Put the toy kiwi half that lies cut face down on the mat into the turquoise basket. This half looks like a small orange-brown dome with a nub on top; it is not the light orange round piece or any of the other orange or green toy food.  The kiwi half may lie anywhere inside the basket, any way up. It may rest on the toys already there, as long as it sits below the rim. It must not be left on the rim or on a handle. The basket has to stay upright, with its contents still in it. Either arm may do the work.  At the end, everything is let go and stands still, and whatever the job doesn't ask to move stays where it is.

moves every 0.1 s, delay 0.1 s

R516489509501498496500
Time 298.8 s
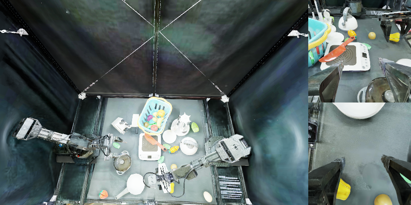C564 R506763246457590491484503599060 L460738290596527496498492400060

R532478518503497492500
R537474523503497492500
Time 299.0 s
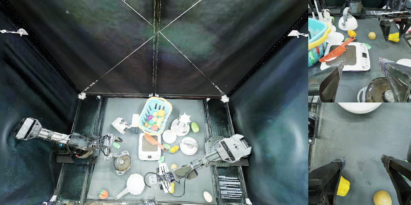C564 R512762248463593492482501598060 L460738290596527496498492400060

R536478524502498492500
R535483523502497493500
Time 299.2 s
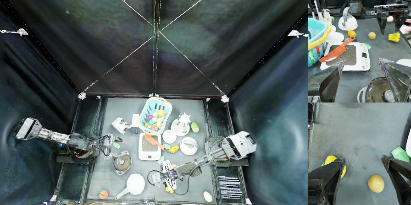C564 R517759251467594493481501598060 L460738290596527496498492400060

R524488516501498495500
R524493516501498495500
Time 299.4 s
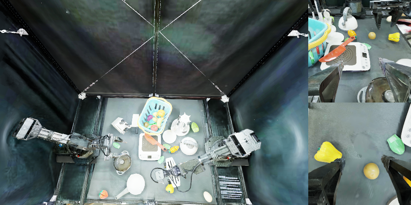C564 R524757255472596493479501598060 L460738290596527496498492400060

R527497518502498495500
R529498519502498495500
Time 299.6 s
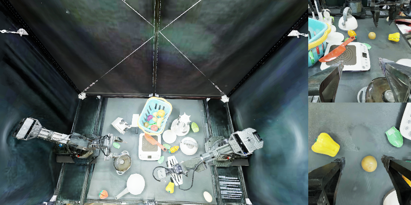C564 R528757258476597494477500597060 L460738290596527496498492400060

R524498516501498495500
R517503512501498496500
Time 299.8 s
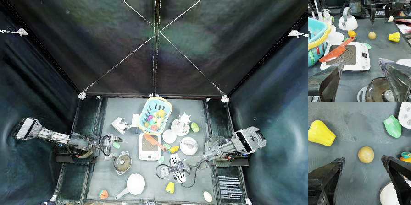C564 R532757260479598495476500597060 L460738290596527496498492400060

R512508510501499497500
R508510507501499497500
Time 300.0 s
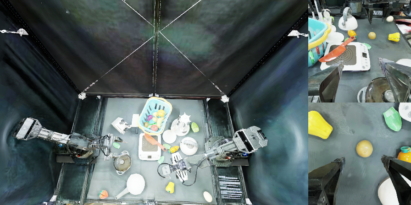C564 R536758262482598495475500597060 L460738290596527496498492400060

R506508506
R504507505501499498500
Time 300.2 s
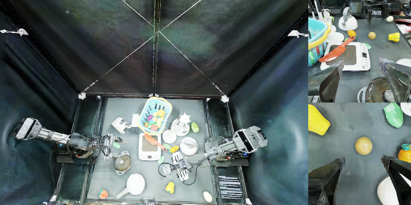C564 R537760263484599496474500597060 L460738290596527496498492400060

R503507505
R504508505
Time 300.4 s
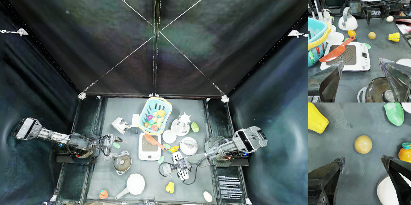C564 R537761263484599496474500597060 L460738290596527496498492400060

R504509505501499498500
R503509504
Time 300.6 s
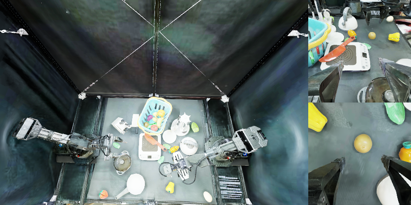C564 R538762264485599496474500597060 L460738290596527496498492400060

R502506503
R501503502
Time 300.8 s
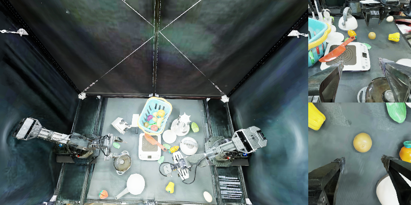C564 R539763264486599497473500596060 L460738290596527496498492400060

R500503502
R500502502
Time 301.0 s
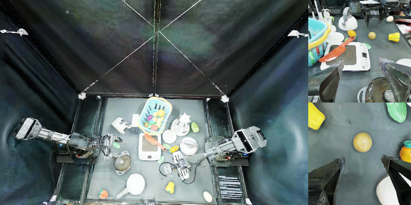C564 R539763264486599497473500596060 L460738290596527496498492400060

R500502502
R500501502
hold
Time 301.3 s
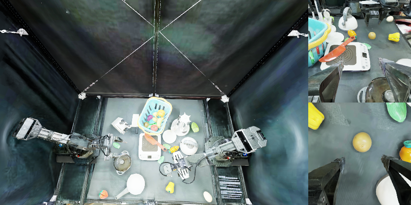C564 R539763265486599497473499596060 L460738290596527496498492400060

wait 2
R497514500
R495527499500500499500
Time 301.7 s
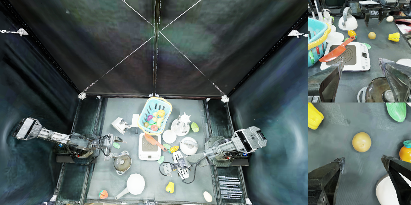C564 R539765265486599497473499596060 L460738290596527496498492400060

R494532499
R495531499
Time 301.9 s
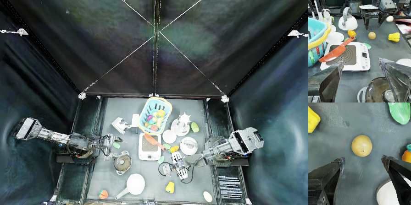C564 R538769265487599497473499596060 L460738290596527496498492400060

R495526499
R497522499
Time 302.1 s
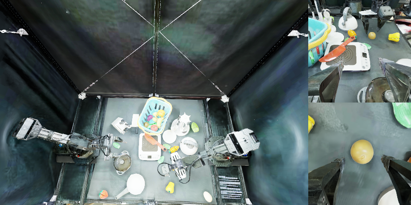C564 R537776265487599497473500596060 L460738290596527496498492400060

R498515499
R499511499
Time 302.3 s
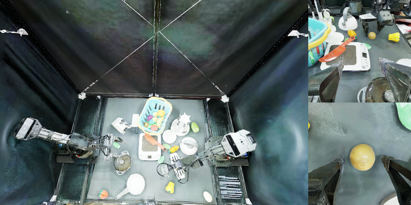C564 R536778264487599497473500596060 L460738290596527496498492400060

R499506500500500500466
R500502500500499500466
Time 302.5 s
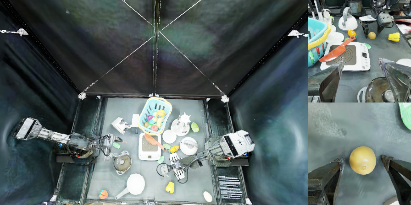C564 R536780265487599497474499596048 L460738290596527496498492400060

R501501498500500499479
R502501497500500499486
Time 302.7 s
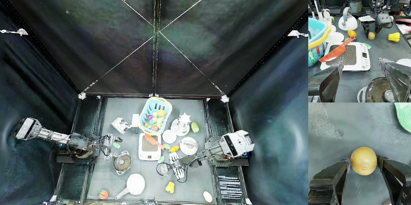C564 R535780265487599497474499596041 L460738290596527496498492400060

R502501497500500499486
R502501496500499499487
R502493496
R503484497
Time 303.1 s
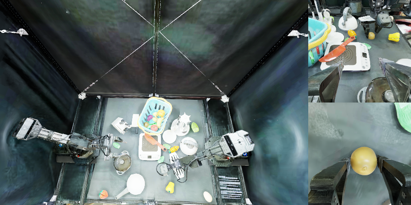C564 R536780265487599497474499596040 L460738290596527496498492400060

R502468497
R499454496
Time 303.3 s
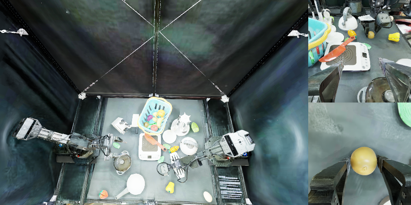C564 R537778266490599498474499596040 L460738290596527496498492400060

R498446496499500503490
R499443496499500503490
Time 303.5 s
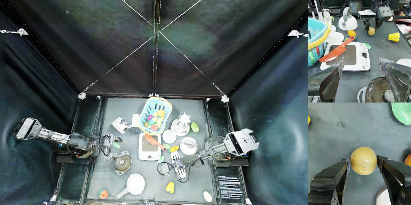C564 R538769266490599498474499596040 L460738290596527496498492400060

R498460496
R497477495
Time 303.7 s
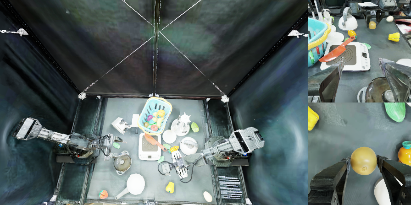C564 R538763266489599498474499596040 L460738290596527496498492400060

R497489496
R497491495
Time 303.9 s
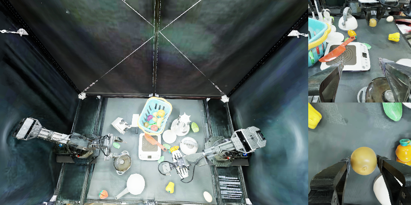C564 R538761266489599498474499596040 L460738290596527496498492400060

R497491495
R496492495
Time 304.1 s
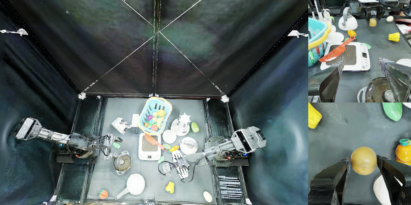C564 R538761266489599498474499596040 L460738290596527496498492400060

R497494497
R498497498
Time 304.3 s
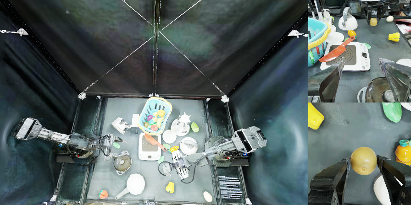C564 R538760265488599497473499596040 L460738290596527496498492400060

R499498499
hold
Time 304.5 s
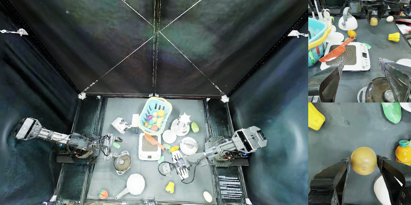C564 R537759265487599497473499596040 L460738290596527496498492400060

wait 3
R494493512
R489486524
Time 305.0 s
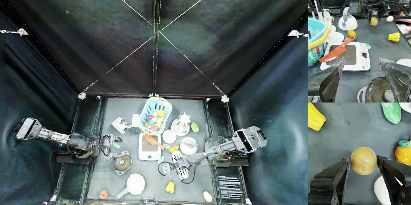C564 R537759265487599497472499596040 L460738290596527496498492400060

R485483532500503500490
R484482536500504500490
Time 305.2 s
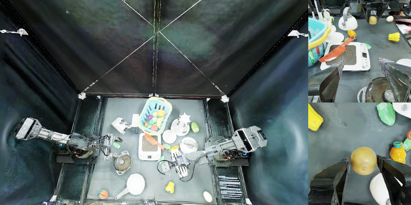C564 R534755270487599497473499596040 L460738290596527496498492400060

R484481535
R484481536500502499490
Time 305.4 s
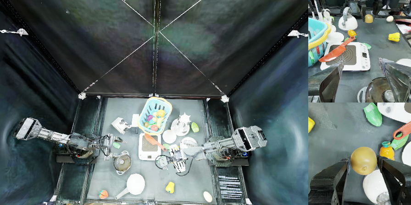C564 R532752276487599497474499597040 L460738290596527496498492400060

R489487525
R489490526500502499490
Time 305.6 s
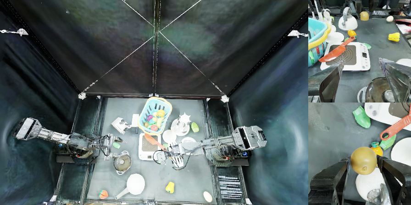C564 R529748282486599497476499597040 L460738290596527496498492400060

R487488528500502499490
R485486535500503499490
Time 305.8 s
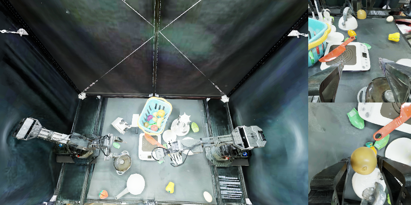C564 R527746285486599497476499597040 L460738290596527496498492400060

R489491527
R488492527
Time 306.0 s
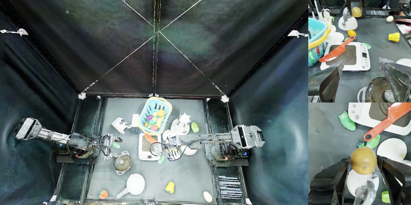C564 R525744290486599498478499597040 L460738290596527496498492400060

R487491530499501498490
R484489536
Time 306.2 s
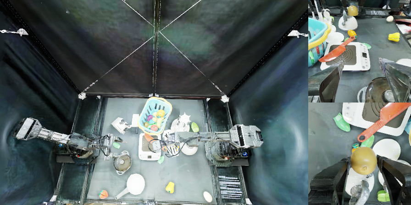C564 R522741294486599498477499597040 L460738290596527496498492400060

R489494528
R488495528500503499490
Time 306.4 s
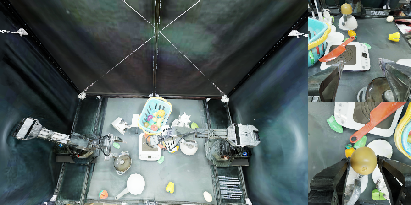C564 R520739301486599498479499598040 L460738290596527496498492400060

R485496530
R483495538
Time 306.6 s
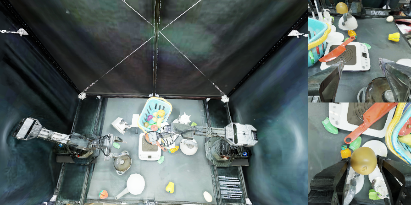C564 R518738303486599498479499598040 L460738290596527496498492400060

R489498530
R488500530499503499490
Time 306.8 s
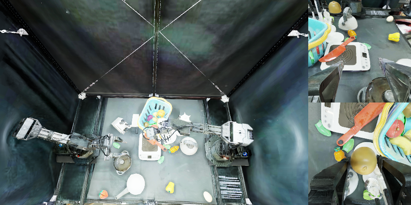C564 R515736311486599498481499598040 L460738290596527496498492400060

R485500533
R483500538
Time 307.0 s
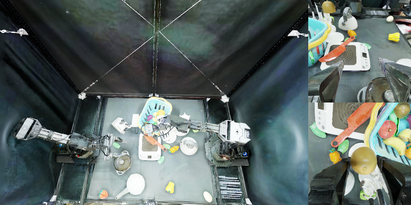C564 R512736315486599498481499598040 L460738290596527496498492400060

R489501530
R489506530500502500490
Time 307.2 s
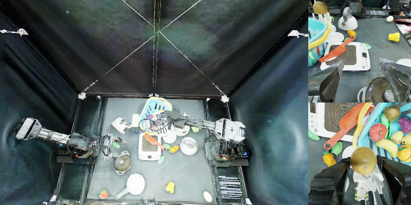C564 R510736320486599498482499598040 L460738290596527496498492400060

R486509532500502500490
R483512537499502499490
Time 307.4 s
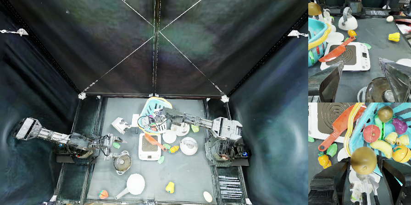C564 R507737325486599498482499598040 L460738290596527496498492400060

R489509529
R492517525499502499490
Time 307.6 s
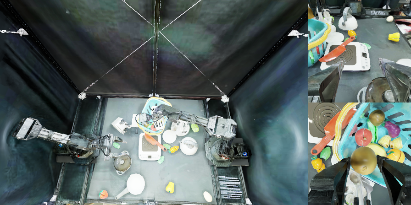C564 R504739331487599498484500599040 L460738290596527496498492400060

R491525523500502500490
R489531526
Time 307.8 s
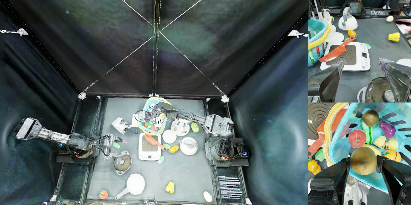C564 R503743334487599498485500599040 L460738290596527496498492400060

R493522521
R496525516
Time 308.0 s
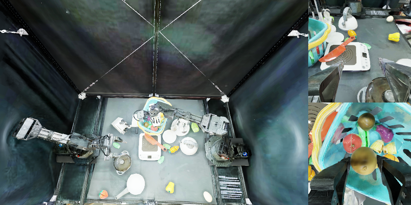C564 R501748338487599498486500599040 L460738290596527496498492400060

R497532512
R497537510
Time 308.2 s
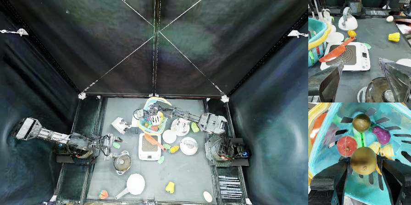C564 R499751340486599499486499599040 L460738290596527496498492400060

R501537509
R503532508
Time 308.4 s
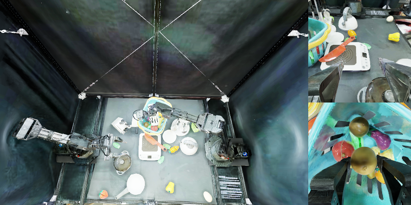C564 R499757341486599499486499599040 L460738290596527496498492400060

R503527506
R503522504
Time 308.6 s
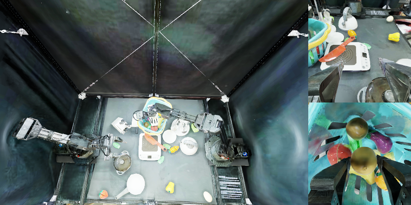C564 R498762341486599499486499599040 L460738290596527496498492400060

R504516503
R505514503
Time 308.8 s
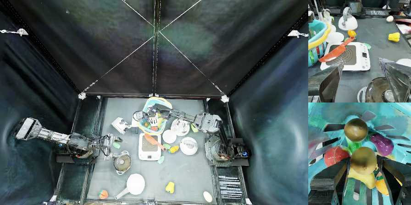C564 R498764342486599499486499599040 L460738290596527496498492400060

R505513504
R505514504
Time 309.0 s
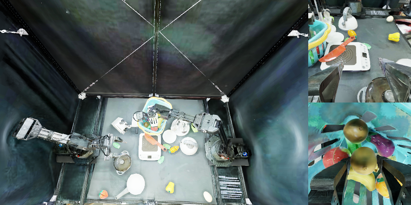C564 R498765342486599499486499599040 L460738290596527496498492400060

R505514503
R505514504
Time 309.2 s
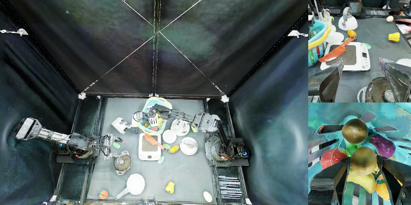C564 R498767342486599499486499599040 L460738290596527496498492400060

R505513503
R505510502499501499514
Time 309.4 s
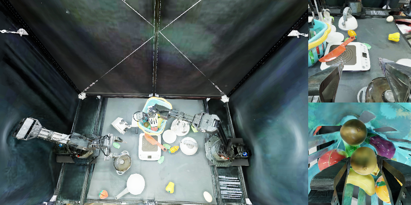C564 R498768343485599499486499599040 L460738290596527496498492400060

R505508501499500498514
R505507500499500498510
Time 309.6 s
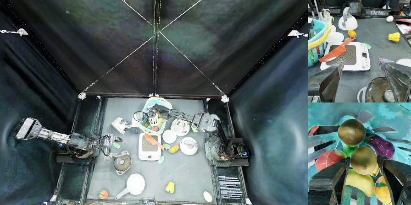C564 R498769343485599500487498599047 L460738290596527496498492400060

R505506498
R504505499
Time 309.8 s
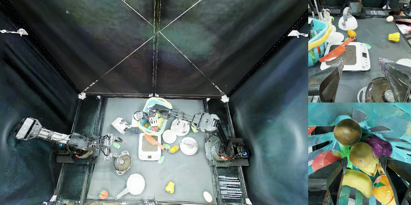C564 R498769344485599500487498599052 L460738290596527496498492400060

R504505498
R504504499
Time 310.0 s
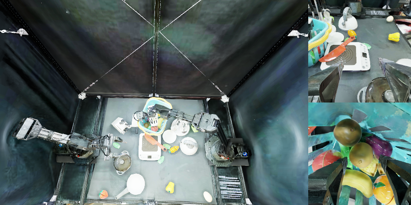C564 R498769344486599500487499599052 L460738290596527496498492400060

R504504499
R503502499
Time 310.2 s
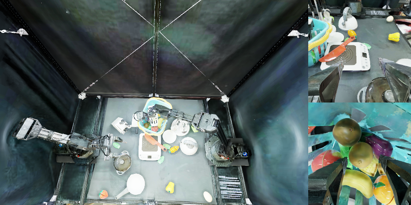C564 R499770344486599499487499599052 L460738290596527496498492400060

R501501499
hold
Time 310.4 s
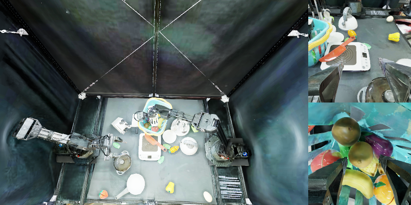C564 R499770343487599499487499599052 L460738290596527496498492400060

R501488500
R502475501500501501500
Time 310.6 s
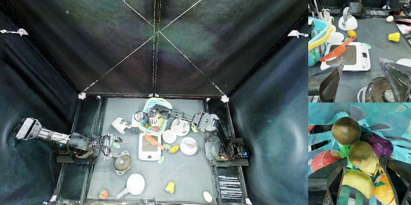C564 R500770343488599498487500599052 L460738290596527496498492400060

R501457501
R498439504501501503500
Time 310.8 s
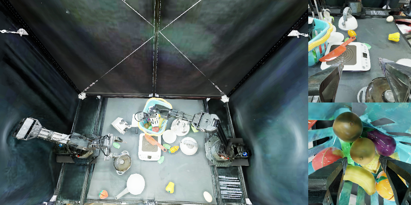C564 R502768342491599496486502599052 L460738290596527496498492400060

R496430505502501504508
R497429506502501504508
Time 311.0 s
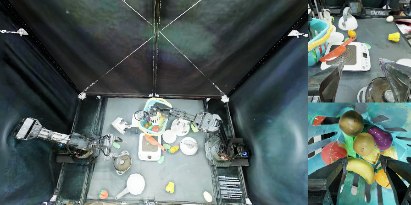C564 R502761342491599496486503599054 L460738290596527496498492400060

R498434506503501505500
R499438506503501505500
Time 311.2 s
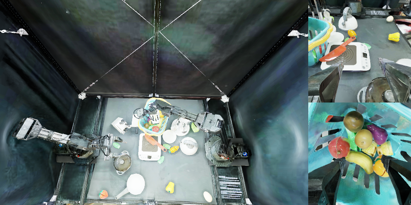C564 R501752342491599496485503599059 L460738290596527496498492400060

R499455506503502504500
R499470507502502504500
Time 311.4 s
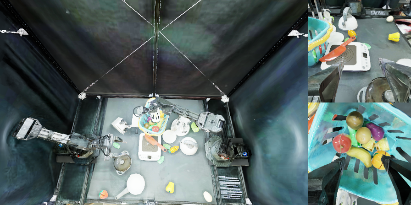C564 R502743342490599496485502599060 L460738290596527496498492400060

R498480506502502504500
R498483506502502504500
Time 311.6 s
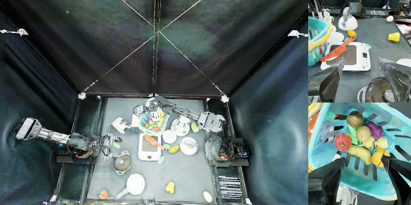C564 R502742342490599496486503599060 L460738290596527496498492400060

R497484506503501504500
R497484506503501504500
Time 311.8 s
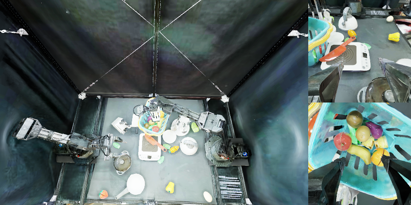C564 R502741342490599496486502599060 L460738290596527496498492400060

R498487504502501503500
R499491503
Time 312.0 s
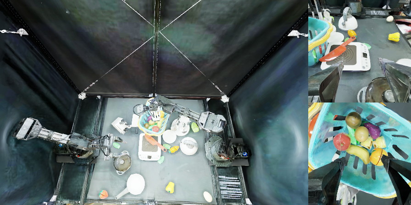C564 R501740343488599497486501599060 L460738290596527496498492400060

R500496502
hold
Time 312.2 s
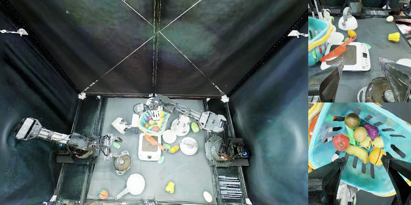C564 R501738343487599498487500599060 L460738290596527496498492400060

hold
hold
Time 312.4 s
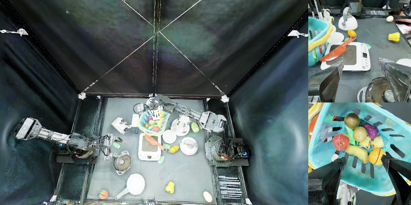C564 R501738343487599498487500599060 L460738290596527496498492400060

hold
hold
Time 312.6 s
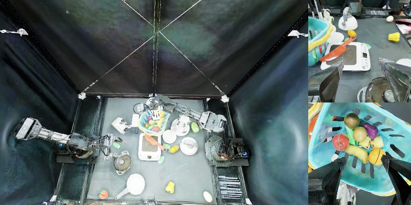C564 R501738343487599498487500599060 L460738290596527496498492400060

hold
hold
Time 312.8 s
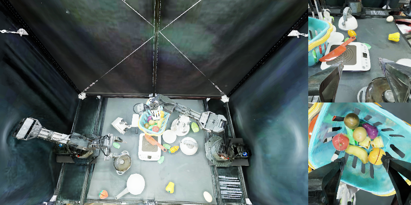C564 R501738343487599498487500599060 L460738290596527496498492400060

hold
hold
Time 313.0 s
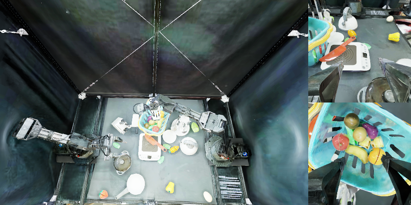C564 R501738343487599498487500599060 L460738290596527496498492400060

hold
hold
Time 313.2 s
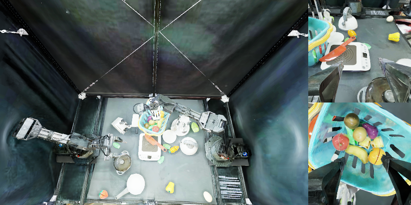C564 R501738343487599498487500599060 L460738290596527496498492400060

hold
hold
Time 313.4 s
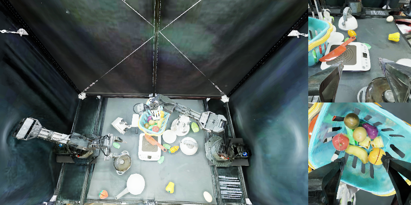C564 R501738343487599498487500599060 L460738290596527496498492400060

done
